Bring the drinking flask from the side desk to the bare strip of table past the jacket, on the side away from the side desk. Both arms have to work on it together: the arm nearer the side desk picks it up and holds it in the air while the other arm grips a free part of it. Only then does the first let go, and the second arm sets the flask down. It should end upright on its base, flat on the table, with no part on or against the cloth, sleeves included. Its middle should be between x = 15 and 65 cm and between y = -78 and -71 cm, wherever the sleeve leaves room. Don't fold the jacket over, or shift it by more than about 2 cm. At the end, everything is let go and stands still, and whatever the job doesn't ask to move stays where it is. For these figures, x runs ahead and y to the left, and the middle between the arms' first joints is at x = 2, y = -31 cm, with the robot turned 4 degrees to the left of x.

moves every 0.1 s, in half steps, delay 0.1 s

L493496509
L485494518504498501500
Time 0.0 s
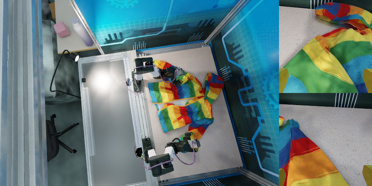C580 R614781199592536516520492402093 L594781334593537499504485401093

L468488537506494501500
L453476551510494500500
L446464560511492496500
L442462560511494496500
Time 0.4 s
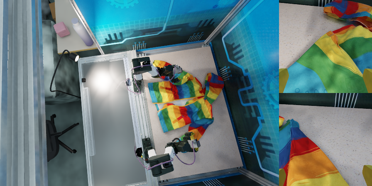C580 R614781199592536516520492402093 L588779342593537506511489401093

L441472553511496498500
L439478551510494500500
L438480549508494499500
L438482547508494499500
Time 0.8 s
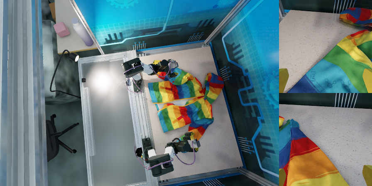C580 R614781199592536516520492402093 L579775353592535515519493402093

L436482547508494499500
L435482542506494499500
L435484538506494499500
L434486536504494499500
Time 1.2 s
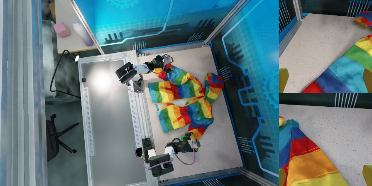C580 R614781199592536516520492402093 L568771364591532526529496404093

L432488534504494499500
L432490532504492499500
L431490528504492499500
L429490525502492498500
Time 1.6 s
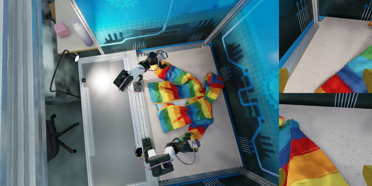C580 R614781199592536516520492402093 L556767373588529537539499408093

L429492523502492498500
L428494519503492496500
L429496513503492496500
L431494511501492496500
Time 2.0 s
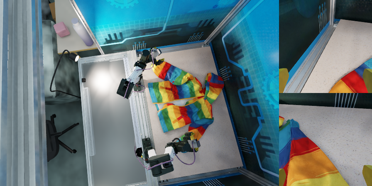C580 R614781199592536516520492402093 L543765380583525549551500414093

L432492507503492494500
L430492505503490494500
L431490503503490494500
L431490499503490492500
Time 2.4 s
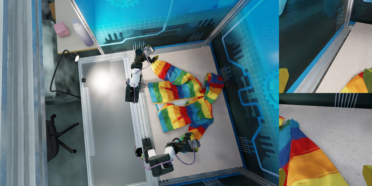C580 R614781199592536516520492402093 L527762386575521563564501423093

L432490497503488492500
L434488496505488493500
L434490494507488493500
L432488493507486493500
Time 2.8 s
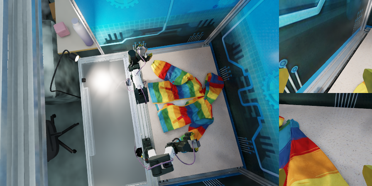C580 R614781199592536516520492402093 L514761388566518573574500433093

L434488494509486493500
L434492492507484493500
L433494491507484493500
L432494493507484495500
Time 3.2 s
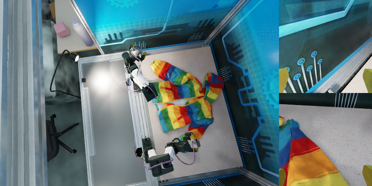C580 R614781199592536516520492402093 L498760389551514585586499449093

L430494493509482497500
L431492491510482500500
L429488491512482502500
L429488491512482504500
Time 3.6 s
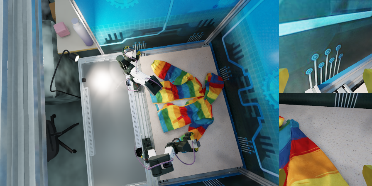C580 R614781199592536516520492402093 L485761389538512592592496462093

L427486490512482504500
L425482490513482506500
L423480490513482508500
L421478487513484510500
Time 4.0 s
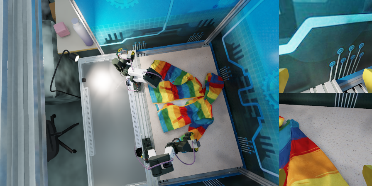C580 R614781199592536516520492402093 L472763387524510597597495477093

L421474487511484510500
L417470487510484512500
L415468487510486514500
L415472487510486512500
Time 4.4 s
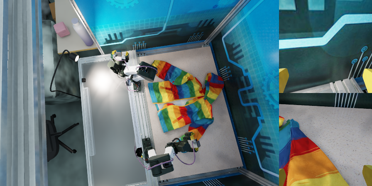C580 R614781199592536516520492402093 L458764385511509599599495490093

L415476485508488511500
L415478485508490511500
L413476484508490513500
L414482482506490511500
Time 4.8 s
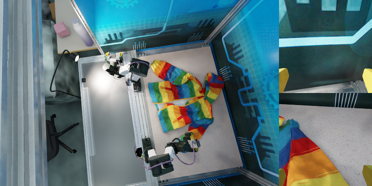C580 R614781199592536516520492402093 L442765382499507600600497501093

L414486480506492511500
L414488480506492511500
L416494483506494511500
L416496483507494509500
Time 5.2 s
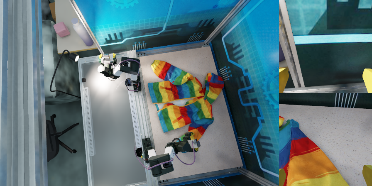C580 R614781199592536516520492402093 L428767379492506599600499508093

L416496483505496509500
L415500485505496509500
L415504487505498509500
L419512487505498507500
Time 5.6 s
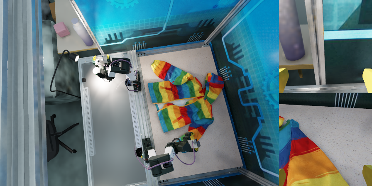C580 R614781199592536516520492402093 L414770377487504599599502512093

L418514491503500505500
L418512495503500505500
L417514497503502505500
L418518505504504503500
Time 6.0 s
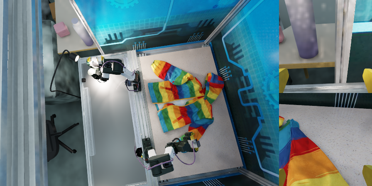C580 R614781199592536516520492402093 L402773377486503599599505514093

L419520512504506499500
L422516518504508499500
L428512533503510496500
L434510546503514494500
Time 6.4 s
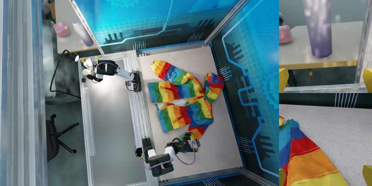C580 R614781199592536516520492402093 L387776378486501599599508513093

L440510557503516492500
L449514567502516486500
L458514570501516482500
L464510571499514480500
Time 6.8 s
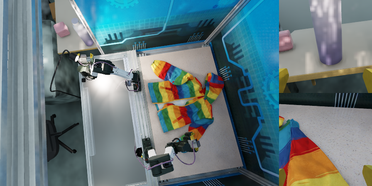C580 R614781199592536516520492402093 L378776390495499600599511505093

L473510552499510480500
L481514544497508479500
L486518538497506479500
L486516538497506479500
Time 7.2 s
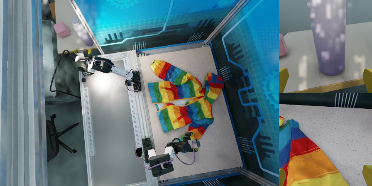C580 R614781199592536516520492402093 L375775397501499600600508499093

L488514537497506481500
L492516527497504483500
L491516521497502483500
L491516519496500485500
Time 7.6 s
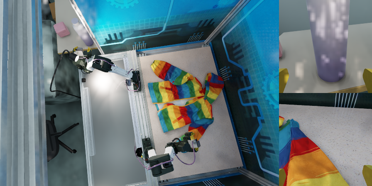C580 R614781199592536516520492402093 L375775401503500600600505497093

L491516521498500486500
L490514525498500488500
L491516521498500488500
L489514519498498488500
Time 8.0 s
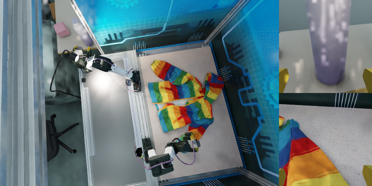C580 R614781199592536516520492402093 L375775404505500600600504495093

L489512517498498488500
L488514512498498488500
L488514510498498488500
L489516508498498488500
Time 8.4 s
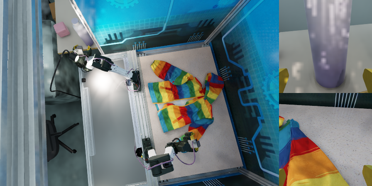C580 R614781199592536516520492402093 L375774405506500600600504494093

L489516506498498489500
L489514506498498489500
L491514507498498489500
L491514507498498489500
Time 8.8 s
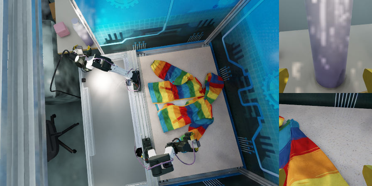C580 R614781199592536516520492402093 L375775405506500600600503494093

L491514507498498489500
L491514507498498489500
L491514507497498491500
L491512507497498491500
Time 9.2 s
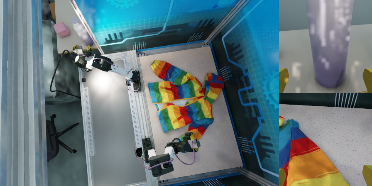C580 R614781199592536516520492402093 L375775405506500600600502494093

L491512507497498491500
L491510507499498494500
L491510507499498494500
L491510507499498494500
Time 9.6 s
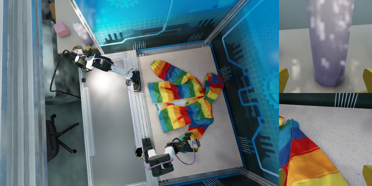C580 R614781199592536516520492402093 L375775405506500600600501494093

L491510507
L491510507
L491510507
L491510507
L491508505499498494500
L493508503499498494500
L496504501
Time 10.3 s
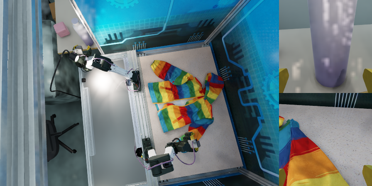C580 R614781199592536516520492402093 L374776406505500600600500495093

hold
hold
L509506509
L518508517500498498500
L523510536
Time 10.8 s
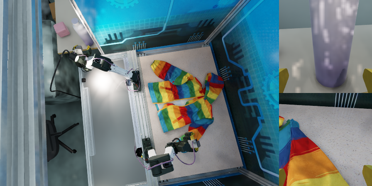C580 R614781199592536516520492402093 L374776407505500600600499495093

L526510551500496500500
L521506560
L515506561
L504504537
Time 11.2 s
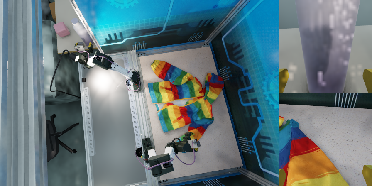C580 R614781199592536516520492402093 L378777417505501600600499495093

L497504530502494502500
L492500527502494502500
L491496529501496504500
L492494523
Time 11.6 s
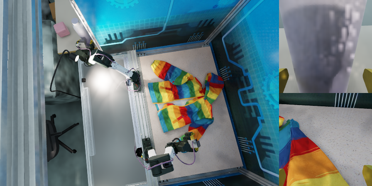C580 R614781199592536516520492402093 L378778422503501600600499497093

L498494524
L497500520
L495504517
L495504517
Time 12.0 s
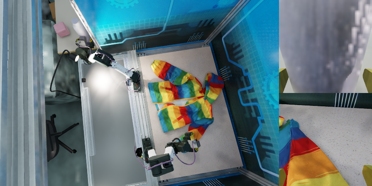C580 R614781199592536516520492402093 L378777426504500600600500496093

L498504512
L498502512
L498500512
L496500510
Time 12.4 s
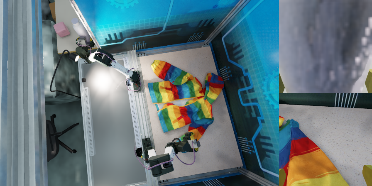C580 R614781199592536516520492402093 L378777428503500600600500497093

L497502506
hold
hold
hold
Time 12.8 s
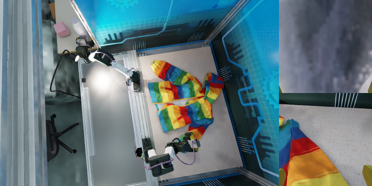C580 R614781199592536516520492402093 L378778429503500600600499497093

hold
hold
L498500500500498500460
L500500500500498500460
L500500498500498500460
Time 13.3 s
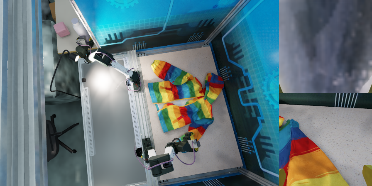C580 R614781199592536516520492402093 L378778429503500600600499497084

L500500498500500500460
L500500500500500500460
L498472500505498509490
L498446500508498515490
L498420500511498522490
L498394500513498530490
L498396500513498530490
L498396500514498528490
L498396500514498528490
L498396500514498528490
L498396500514498528490
L498396500514498528490
L498396500514498528490
L498398498514500528490
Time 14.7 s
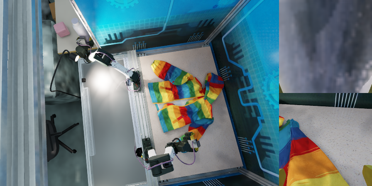C580 R614781199592536516520492402093 L378778429502500600600499498084

L500398498514500528490
L502402498514502528490
L502404498514502528490
L502406498512502526490
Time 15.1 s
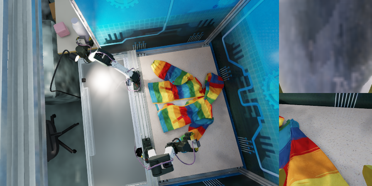C580 R614781199592536516520492402093 L378777429502500600600500498084

L502406498512502526490
L502406498512502526490
L502406498512502526490
L502406498512502526490
L502412498512502526490
L502426498511502522490
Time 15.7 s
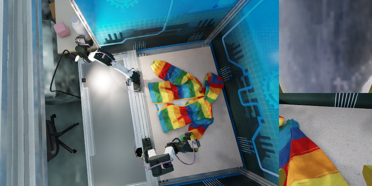C580 R614781199592536516520492402093 L377773429502499600600503498084

L502438498509502520490
L504444499507502517490
L504444499507502517490
L504444499507502517490
L504444499507502517490
L504444499507502517490
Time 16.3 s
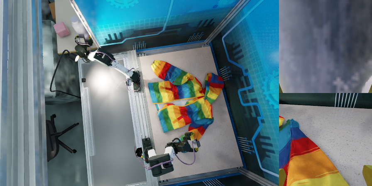C580 R614781199592536516520492402093 L377771429502498600600505498084

L504448499507502517490
L502458498506502513490
L502478498505502509490
hold
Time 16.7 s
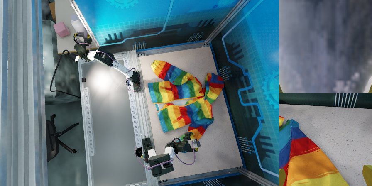C580 R614781199592536516520492402093 L377764429502494600599513498084

L502508500
L502512500
L502518500496502489490
L502524500492502485490
L502526500491502482490
L502532500488502476490
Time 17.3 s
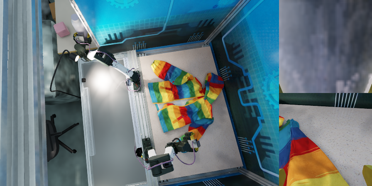C580 R614781199592536516520492402093 L377764429502495600599512498084

L504534499486502472490
L504532499488502474490
L504528499491502478490
L504526499493502483490
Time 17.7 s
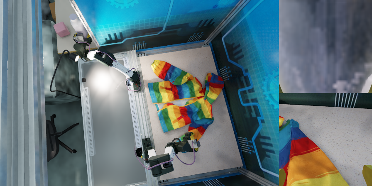C580 R614781199592536516520492402093 L377766429502498600600505498084

L504524499494502485490
L504524499494502487490
L504522499494502487490
L504522499494502487490
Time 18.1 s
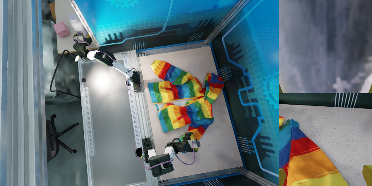C580 R614781199592536516520492402093 L377766429502499600600504498084

L504520499494502487490
L504520499496502489490
L504518499496502489490
L504518499496502489490
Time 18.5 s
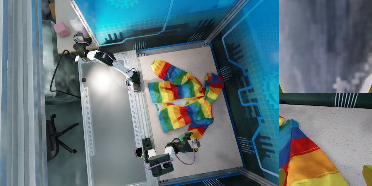C580 R614781199592536516520492402093 L377767429502499600600503498084

L504518499496502489490
L504518499496502489490
L504518499496502489490
L504518499496502489490
L504516499495500491490
L504514499497500493490
L504512499
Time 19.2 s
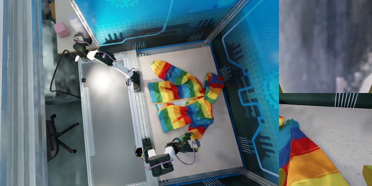C580 R614781199592536516520492402093 L377768429502500600600500498084

L504508499
L504508499
L504510499
L504508499
L504508499
L504508499
L504508499
L504508499
L504508499
L502508498
L502508498
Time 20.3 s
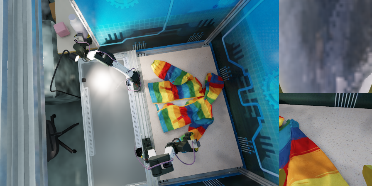C580 R614781199592536516520492402093 L378768429502501600600500498084

L502506500
L502504498
L502504500
hold
hold
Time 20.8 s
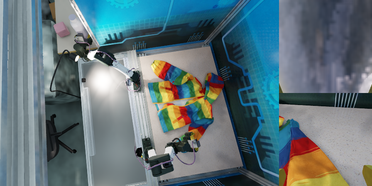C580 R614781199592536516520492402093 L378768428502501600600499498084

hold
L492504485
L487508468500502498490
L481512442499502496490
L479518418499504496490
L475522401499502494490
L488518395
L504512399500502498490
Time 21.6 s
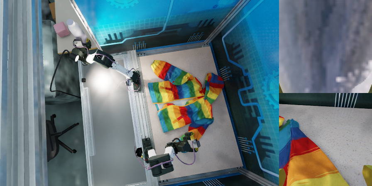C580 R614781199592536516520492402093 L373773413499502600600494501084

L518502410502504500490
L531492418503504505490
L541490419503504505490
L545492418501502504490
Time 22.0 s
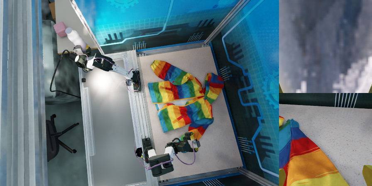C580 R614781199592536516520492402093 L377772400497502600600492503084

L553494421501500504490
L559496424501500504490
L564500429501500504490
L571502438501500504490
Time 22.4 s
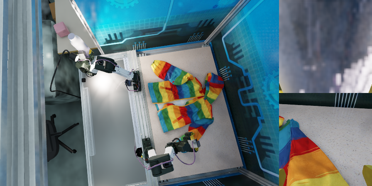C580 R614781199592536516520492402093 L384770389493502600599491507084

L576502445501498504490
L579502450499498504490
R497496506 L582500456
R494492513502498498500 L583500462499500504490
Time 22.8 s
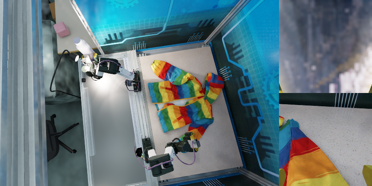C580 R614781199592536516520492402093 L398767380489502599599492511084

R494488515 L583504464500500502490
R488478526505498497500 L586508471500500500490
R480470537507498497500 L587510477
R477464541509498495500 L588510482500500500490
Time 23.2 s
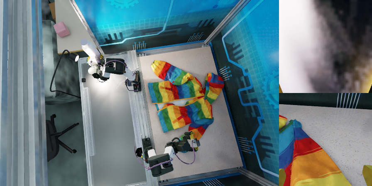C580 R613779203592535518522493403093 L410765377487502599599493513084

R472460546511498498500 L589508488
R468460550511500498500 L589506490500504498490
R465456555511500498500 L584506493499504496490
R465454555509500497500 L583506499499508494490
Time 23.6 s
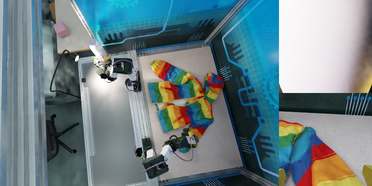C580 R608773212592531524527496404093 L425762375486501599599497514084

R468450552507500497500 L586510506500510490490
R470446550507502495500 L587518512499514484490
R472436550507502493500 L586522520499518480490
R470434550507502493500 L587518526498522477490
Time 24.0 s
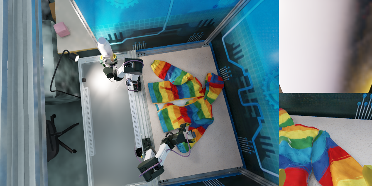C580 R601766224591528530532497405093 L441757377492500600600504508084

R468434548507502493500 L583518527498522475490
R466436547507502493500 L581516527496524473490
R464436547505502493500 L578516529494526471490
R465436545505502493500 L575516528493528467490
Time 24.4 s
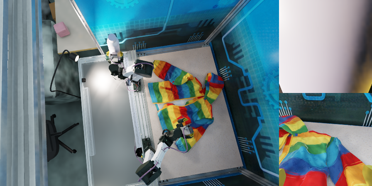C580 R596759232591525534536497407093 L454753381503499600600509497084

R463432543507502493500 L575518528491530464490
R463430541507502493500 L575520526488530464490
R461430540507502493500 L573520526486530463490
R459430540507502493500 L574520522485530465490
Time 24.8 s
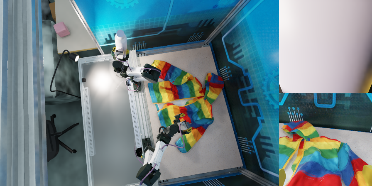C580 R589751241590520538540497408093 L468749385521499598597508479084

R458432538507500495500 L572520519485532469490
R458432536507500495500 L568520519484530471490
R458430536507502495500 L570518515484532473490
R454428537507502495500 L571518511484532475490
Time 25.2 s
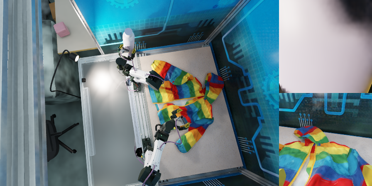C580 R581741251589516543544497410093 L485747387543499590590507457084

R456432538505502495500 L567518511482530475490
R456438538503500496500 L568520507479530476490
R455444539501500496500 L568522505477530476490
R455452539 L560522505477526478490
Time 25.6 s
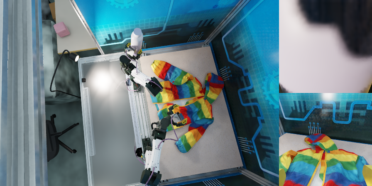C580 R574731257588512546547499412093 L499746386559499580580507441084

R455452541499500496500 L559522501477524480490
R455450541499500496500 L559522499477524482490
R455452539499500496500 L557524499476522484490
R453448541497500495500 L557524497474524486490
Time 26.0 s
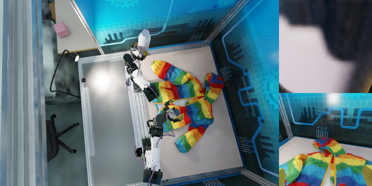C580 R566723265586509550550501413093 L512745383574499567567508426084

R453448543497500495500 L557526495474524488490
R455452543495500495500 L554526494474522488490
R454452545495498495500 L554522490477524492490
R452454545493498493500 L557522487477524494490
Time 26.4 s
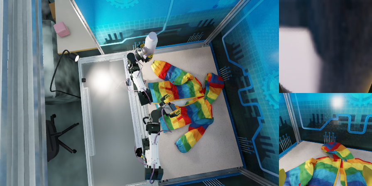C580 R558715273585506553553502415093 L524746377586499551551507414084

R452454545493498493500 L555522486477522494490
R452456549493498493500 L556520480478524497490
R453454551493498493500 L554518478480524499490
R456458550493498493500 L552520480478522499490
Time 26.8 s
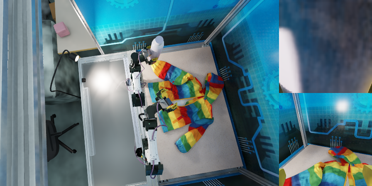C580 R550705283583502556556502417093 L536745368595499531531506405084

R461466544491500494500 L553520474480522501490
R465472539491500494500 L553516470482522501490
R470478534491500494500 L551518472481520503490
R473486528491500494500 L549518469481522503490
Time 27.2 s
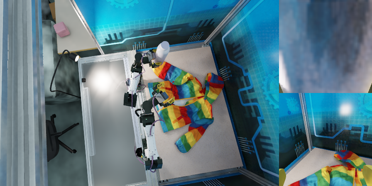C580 R545700289582500557557502418093 L545745358599498511511506401084

R478490525491500494500 L550516467483522503490
R478492521490500496500 L548514467483520503490
R483494518492500497500 L547512461487522504490
R484496514492500497500 L545512459489522504490
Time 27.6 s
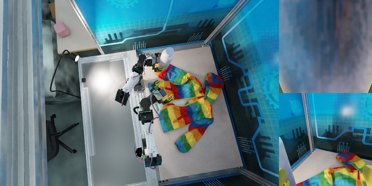C580 R544697292582500558558502418093 L552745347600498492492505400084

R486500512492500497500 L543510460489520504490
R488502510492500497500 L541508456491520505490
R489502508492500497500 L540506452493522505490
R489502506492500499500 L538504449495522503490
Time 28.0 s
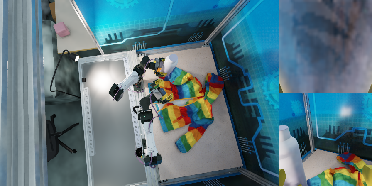C580 R543697292582500558558501418093 L556746336597499476476503403084

R489502506494500499500 L535504447495522503490
R489502506494500499500 L533500443498522502490
R489506506494500499500 L530496440498522500490
R489506506494500499500 L525496441498520500490
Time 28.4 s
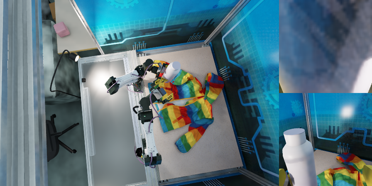C580 R543697292582500558558501418093 L559747322590501457457501410084

R489506506494500499500 L524494449498516500490
R489506506494500499500 L523492459498512500490
R489506506494500499500 L523492469498508498490
R491504507494500499500 L522488477498504498490
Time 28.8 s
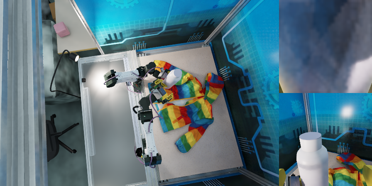C580 R543697293582500558558500418093 L559749312584503446446499416084

R495502503 L521484483499502496490
L520484487499502496490
L520484491
L520484491499500496490
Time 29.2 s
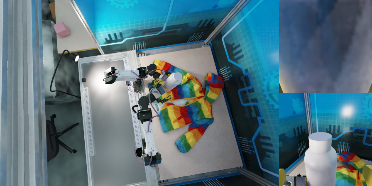C580 R542698293582501558558498418093 L559749307581503442442498419084

L520482491499500496490
L520482491499502496490
L519482493
L521480497
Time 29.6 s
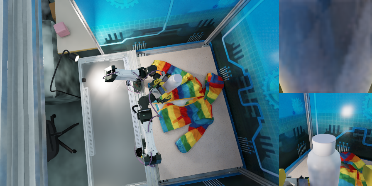C580 R542698293582501558558498418093 L559750304579504439439498420084

L520478501499498494490
L521478505499496494490
L521478507499496494490
L521478507499496494490
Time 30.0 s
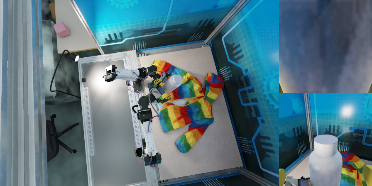C580 R542698293582501558558498418093 L559750304579504439439498421084

L521478507499496494490
L521478505499496494490
L521478505499496494490
L519476505499496494490
L515472504499498492490
L515472504499498492490
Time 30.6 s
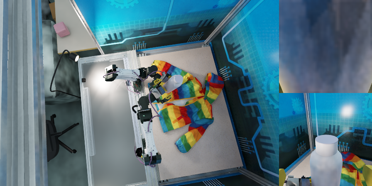C580 R542698293582501558558498418093 L559751305580505440440497420084

L514472502499500492490
L514472502499500492490
L514472502499500492490
L514472502499500492490
L514472500499500492490
L514472500499500492490
L512472500499500492490
L510468502500500490490
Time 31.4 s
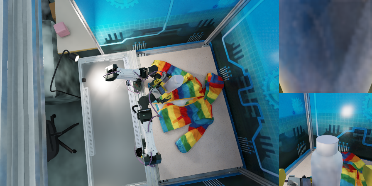C580 R542698293582501558558498418093 L560751305580505440440496420084

L510468502500500490490
R513502510 L510468502500500490490
R527504519 L510470502500500490490
R550508532 L510470502502500490490
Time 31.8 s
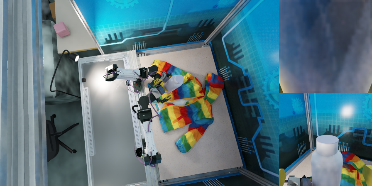C580 R542698294582501558558498418093 L560751305580505440440496420084

R567512539500500502500 L508470499502500490490
R578510545 L508472499502500490490
R573510548501494504500 L510472502502500490490
R569510551501492504500 L510472502502500490490
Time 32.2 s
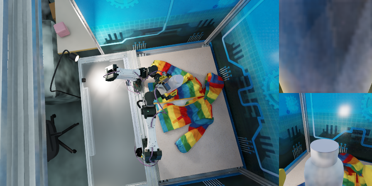C580 R555699300584502554554497416093 L560751305580505440440496420084

R567512553503492505500 L510472502502500490490
R558514546503492505500 L508472499502500490490
R547514538503492505500 L510472502502500490490
R527508524503490505500 L510472502502500490490
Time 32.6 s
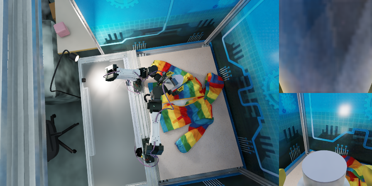C580 R564702306584503554554496416093 L560751305580505440440496420084

R514500516505492505500 L510472502502500490490
R507498509505494505500 L508472499502500490490
R507498507507494505500 L508472499502500490490
R507502507505494505500 L508472501501500492490
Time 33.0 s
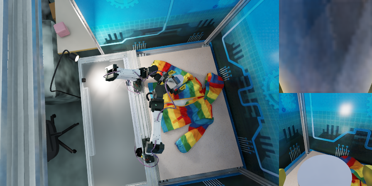C580 R565701307583503555555496417093 L560750305580504440440497420084

R507504507505496505500 L508476503501500492490
R507504505506496503460 L508478501501500492490
R507504505506496503460 L506482501501500494490
R507504505506496503460 L506482501501500494490
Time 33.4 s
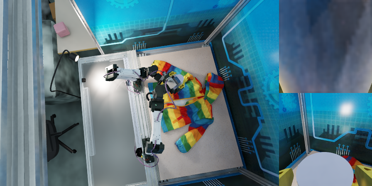C580 R564701307583504555556496417054 L560750305580504440440497420084

R507502505506496503460 L506482501501500494490
R507506505502496502460 L506482501
R507506505502496502460 L506482501501500494490
R507506505502496502460 L506482501501500494490
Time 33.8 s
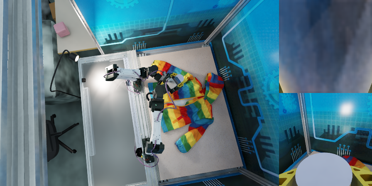C580 R564701307583503555556498417052 L560750305580504440440497420084

R507506505 L506482501501500494490
R507506505 L506482501501500494490
R505504505 L506482501501500494490
R501504506 L504484501501500494490
R496484499508496499490 L502504500500500502490
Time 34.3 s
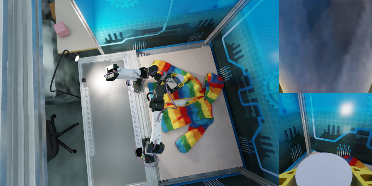C580 R565701307583503556556499417052 L561750305580504441441497420084

R494462489516496499490 L500524500498500512490
R495442483525498498490 L498544500499500520490
R496422475533498499490 L496564499497500530490
R496422475531498499490 L496564499497500530490
R496422475531498499490 L496562499498500528490
R496422475531498499490 L496562499498500528490
R496422475531498499490 L496562499498500528490
R496422475531498499490 L496562499498500528490
R496424477531498499490 L494560499498500528490
R496426477531498499490 L494560499498500528490
R496426477531498499490 L494558499498500526490
R496426477531498499490 L494560499498500528490
R496426477531498499490 L494560499498500528490
R496426477531498499490 L494560499498500528490
R498428477529498498490 L496562499498500528490
R498432477529498498490 L494564499497500530490
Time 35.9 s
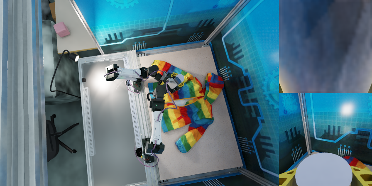C580 R565700307582502556557499418052 L561749305581503441441498419084

R498436477527500498490 L494564499498500528490
R498436477527500498490 L494564499497500530490
R499438478527500498490 L492566499497500530490
R499438478527500498490 L492566499497502530490
R499440478526500500490 L492568499495502530490
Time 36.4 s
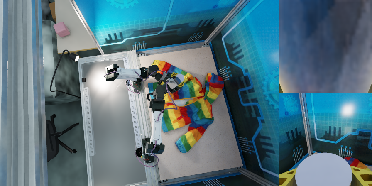C580 R565699307582502557557500418052 L562748305581503441441499419084

R499440478526500500490 L492568499495502530490
R499440478526500500490 L490568496495502530490
R499440478526500500490 L490568496495502530490
R499458484518500499490 L492552497496502524490
R500472488514500500490 L494540497497502518490
R501486494508502501490 L495534495498502514490
R501494496506502501490 L495540495497502518490
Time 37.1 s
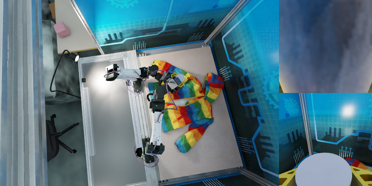C580 R565698307582501557557501418052 L562746305581501442442500419084

R502506500502502500490 L494536497497502516490
R502514502500502502490 L496532499498502514490
R501520504498502502490 L496528499498502512490
R501526506494502501490 L496524497498502510490
R501534508491502503490 L495520495499504508490
R502540511489502502490 L497514495499504506490
R502542511488502502490 L497512495499504504490
R502542511488502502490 L497512495
R502544512488502502490 L495512495
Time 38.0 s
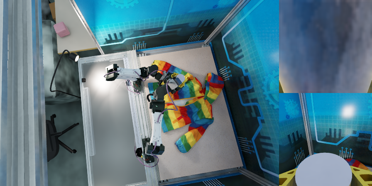C580 R565697306582500557557502418051 L562746305581500442442501419084

R502544512488502502490 L495512495499504506490
R502544512488502502490 L495514495499504506490
R502544512488502502490 L495514495499504506490
R502544512488502502490 L495512495499504506490
R502544511488502502490 L495514495499504506490
R502542511488502502490 L495512495499504506490
R502542511488502502490 L495512495499504506490
R502542511489502502490 L495512495499504506490
R502542511489502502490 L495514495499504506490
R502542511488502502490 L495514495499504506490
R502542511488502502490 L495512495499504506490
R502542511488502502490 L495512495499504506490
R500500500500500500490 L500500500500500500490
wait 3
L500500500500500500514
L500500500500500500510
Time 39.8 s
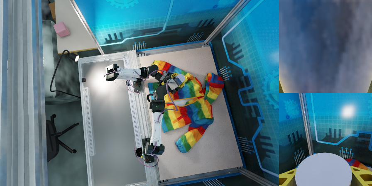C580 R565697306582500557557503418051 L562744305581499442442502419088

L500500500500500500509
L500520500499500508500
L500538500499500516500
L500540500499500516500
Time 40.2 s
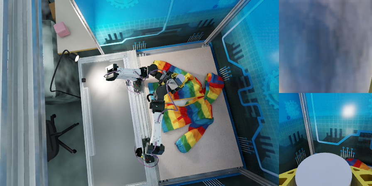C580 R565697306582500558558504418051 L562740305581494442442506419092

R509500491496504497490 L495538503499500516500
R519500485496506497490 L489536508499498516500
R540496468496512497490 L479534515499496518500
R556490452498518498490 L472538522499494520500
R571480432500524498490 L474546522498496524500
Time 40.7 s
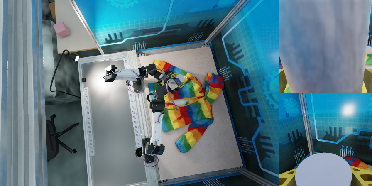C580 R567700305583502556556502417051 L559737307582491444444509417092

R578474419502528498490 L477552519496498528500
R572474416502528498490 L481554515495500530500
R568478414500528498490 L486556510493500529500
R566486415498530498490 L489552506494502527500
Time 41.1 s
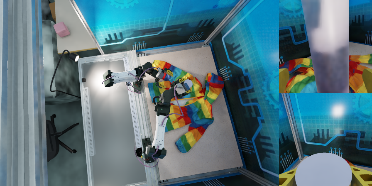C580 R580697293589501546546503411051 L554737311584491446447511416092

R566492417498530500490 L491548505494502527500
R564496415498530500490 L495548503492502525500
R560496412498530500490 L500544502492502525500
R557496410498530500490 L500544500492502523500
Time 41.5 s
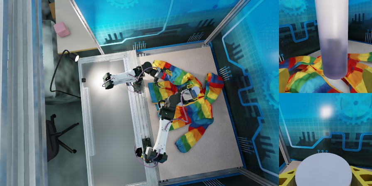C580 R588697283593501536536503407051 L553737311583492446446510416092

R555492407500530500490 L502544502492500523500
R555494407498530500490 L504544503492500523500
R553496409498530500490 L504542503492500523500
R551500407498530500490 L504542503492500523500
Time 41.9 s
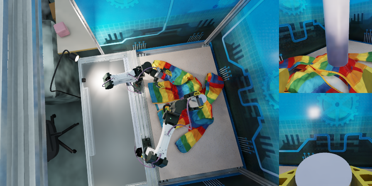C580 R598696269597501523523503403051 L553737311583492445446510416092

R549502409498530500490 L504542503492500523500
R547502408498530500490 L504542503493500521500
R545500408498530500490 L504542503493498521500
R543500406500530500490 L504538503495498519500
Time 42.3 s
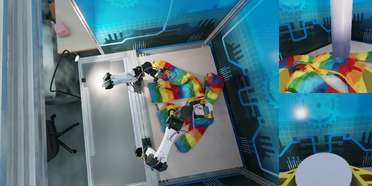C580 R605697256599502511511502401051 L553738311583493445446508417092

R539500405500530500490 L504538503495498519500
R539502405500530500490 L504536503495500517500
R537504405500530500490 L502534502495500517500
R537506407498530502490 L504532503496500515500
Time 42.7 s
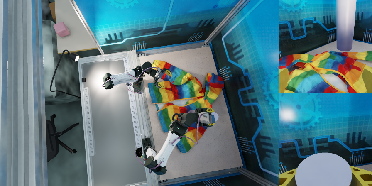C580 R611697244600501500500502400051 L553738311583494445446507416092

R535508406500530502490 L504532503496498515500
R533508406500530500490 L504532503496500515500
R531510406500530502490 L504532503496500515500
R529512405500530502490 L504532503496500515500
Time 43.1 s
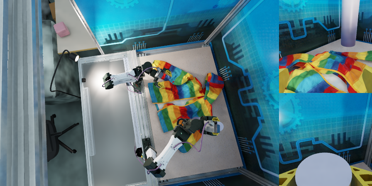C580 R616698230599502488487501401051 L553739311583494445446507416092

R529510405500530500490 L504532503496498515500
R527512405500528500490 L504532503496498515500
R525512405500528500490 L504530503496498515500
R525508407500528500490 L502528502496500514500
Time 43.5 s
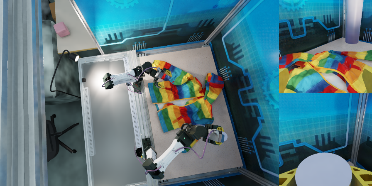C580 R621700215597503474474500403051 L553739311583495445445506416092

R524506411500526498490 L502526502496500512500
R522506410502526498490 L504524503496498512500
R520510410502524498490 L502524500496500512500
R520510412502524498490 L502524500496500512500
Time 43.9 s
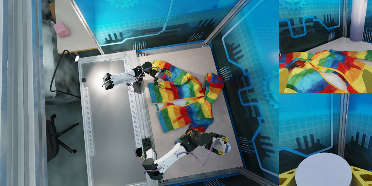C580 R625701200592503461461500408051 L553739311584496445446506416092

R518512412503524496490 L502524500496500512500
R520512414503522496490 L502524500496500512500
R519512416503522496490 L502524500496500512500
R517514416501520496490 L502522500496500510500
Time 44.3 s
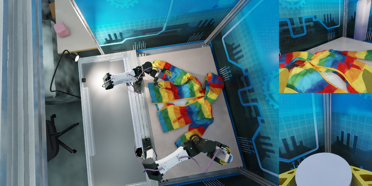C580 R627704185586504449449499414051 L553740311584496445446505416092

R517516416501522496490 L502520500497500508500
R517522418501520496490 L502516500499500506500
R517526418500520498490 L502514500
R519534420500520498490 L502514500
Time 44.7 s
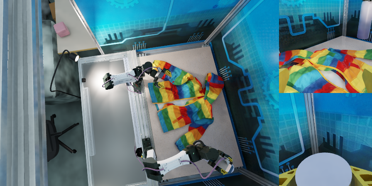C580 R628707171580503440440500420051 L553741311584498445445503416092

R518540422500520498490 L502512500
R519554428500518498490 L502512500
R522568435500516500490 L502510500
R525578441500516502490 L502510500
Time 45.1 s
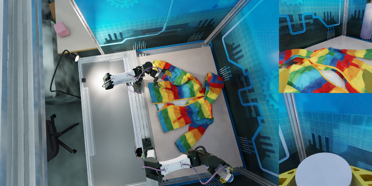C580 R627713156572503431431500428051 L553741311584498445445503416092

R525588455500512502490 L502510500
R523592467500510500490 L502510500
R521586481500506498490 L502510500
R520576489501506496490 L502510500
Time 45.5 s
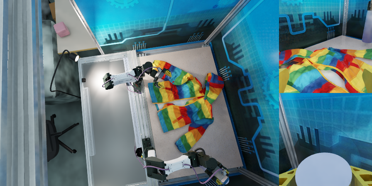C580 R628726152569504428428498431051 L553741311584498445445503416092

R517560493501506496490 L502510500
R515552492501506494490 L500510500
R513544492500506498490 L500508500
R513544494500504502490 L500508500
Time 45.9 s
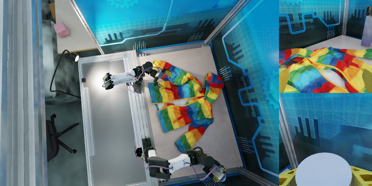C580 R629731152569503428428500431051 L554742311584498445445502416092

R513546494499504508490 L500506500
R515554494498504512490 L500506500
R515568494499504518490 L500506500
R515580494498504524490 L500506500
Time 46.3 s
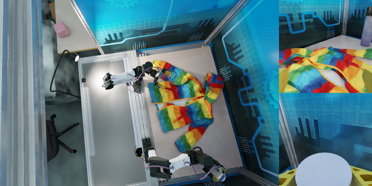C580 R629731152569502428428501431051 L554742311584498445445502416092

R515582494498504526490 L500506500
R515582494498504524490 L500506500
R513582492498506524490 L500506500
R513582492498506524490
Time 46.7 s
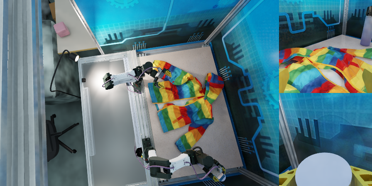C580 R629731152569502428428501431051 L554742311584499445445502416092

R513582494498506526490
R513582494498504526490
R513582494498504526490
R513572492499504522490
R511566494499504520490
R511558494499506516490
R511554494500506514490
R511548494500504512490
R511542492500504510490
R511538494501504508490
R509538493501506508490
R509538493501506508490
R509538493501504508490
R511538492501504508490
R511538494501504508490
R509538493501506508490
R509538493501506508490
R511538494500504510490
R511538492501504508490
R511538494501504508490
R509538493501506508490
R509538491501506508490
R509538493501504508490
R509546495500504512490
R507554497500504514490
R507578497498504524490
R505602495497504534490
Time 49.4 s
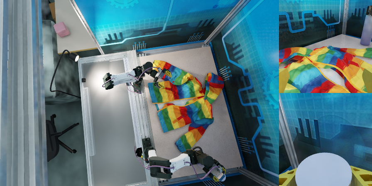C580 R629731152569501428428501431051 L554743311584499445445502416092

R505602495497506534490
R505602493497506534490
R505602493499506534490
R505600493499506534490
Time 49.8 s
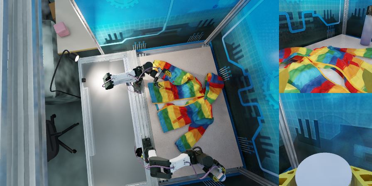C580 R629731152569501428428501431051 L554743311584499445445502416092

R507590493499506530540
R507580493498506526540
R495560507498502524534
R482544522496500524500
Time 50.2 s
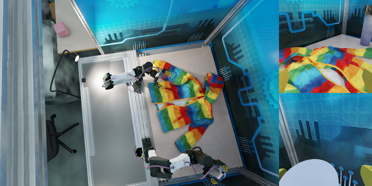C580 R629730152569499428428504431090 L554743311584499445445502416092

R468532535496496526500
R458524546494494525500
R458534548491496529500
R462550547490496535500
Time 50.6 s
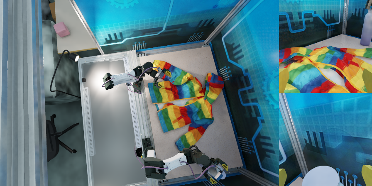C580 R621717160574492433434514426091 L554743311584499445445502416092

R473568540488498541500
R481576531485502542500
R496586515485504544500
R507594507484506548500
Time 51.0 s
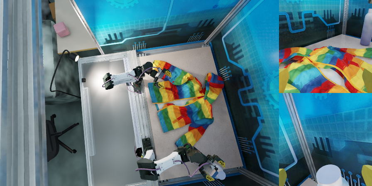C580 R616713165576490435437517424091 L554743311584499445445502416092

R514596502484508548500
R514596502484506548500
R514594502485506546500
R515594504485506546500
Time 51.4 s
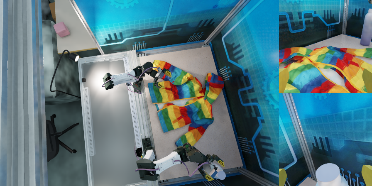C580 R616714164575490435437516424091 L554743311584499445445502416092

R515592504485506546500
R515592504485506546500
R515592504485504546500
R515592504485504546500
R515592504485504544500
R515592504485504544500
R515592504485504544500
R515592504485504544500
R515592504485504544500
R515592504485504544500
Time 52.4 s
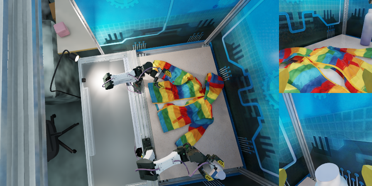C580 R616714164575491435436515425091 L554743311584499445445502416092

R515586504485504542500
R515572504488504537500
R512554504491502529500
R506538501495502521500
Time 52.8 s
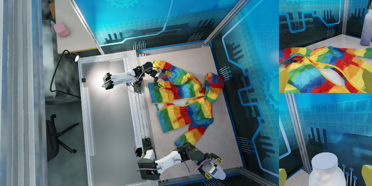C580 R617721165575496434434505425091 L554743311584499445445502416092

R506534501495502517500
R506530501496502515500
R506530501496502515500
R506530501496502515500
R506530501496502515500
R506530501496502515500
R506530503496500515500
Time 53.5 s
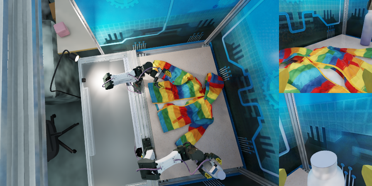C580 R617722165575497434434503425091 L554743311584499445445502416092

R506528503496500514500
R504520503498500510500
R502516500499500508500
R502514500499500508500
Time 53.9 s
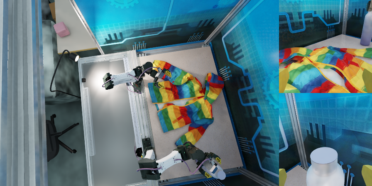C580 R617723165575499434434500425091 L554743311584499445445502416092

R502512500499500506500
R502512500
R502510500
R502510500
R502510500
R502510500
R502510500
R502510500
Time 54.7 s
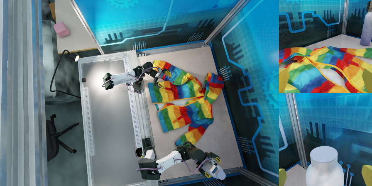C580 R617724165575500434434499425091 L554743311584499445445502416092

R502508500
R500506500
hold
hold
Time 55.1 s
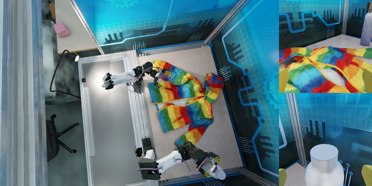C580 R618725165575501434434498425091 L554743311584499445445502416092

hold
hold
hold
hold
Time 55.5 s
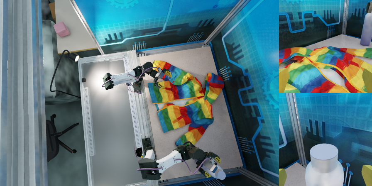C580 R617725165575501434434497425091 L554743311584499445445502416092

hold
hold
hold
hold
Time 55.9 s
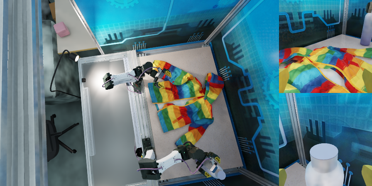C580 R617725165575501434434497425091 L554743311584499445445502416092

hold
hold
hold
hold
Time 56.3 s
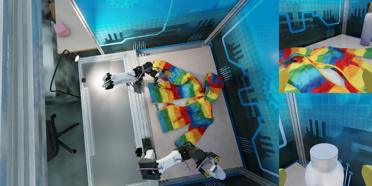C580 R617725165575501434434497425091 L554743311584499445445502416092

done
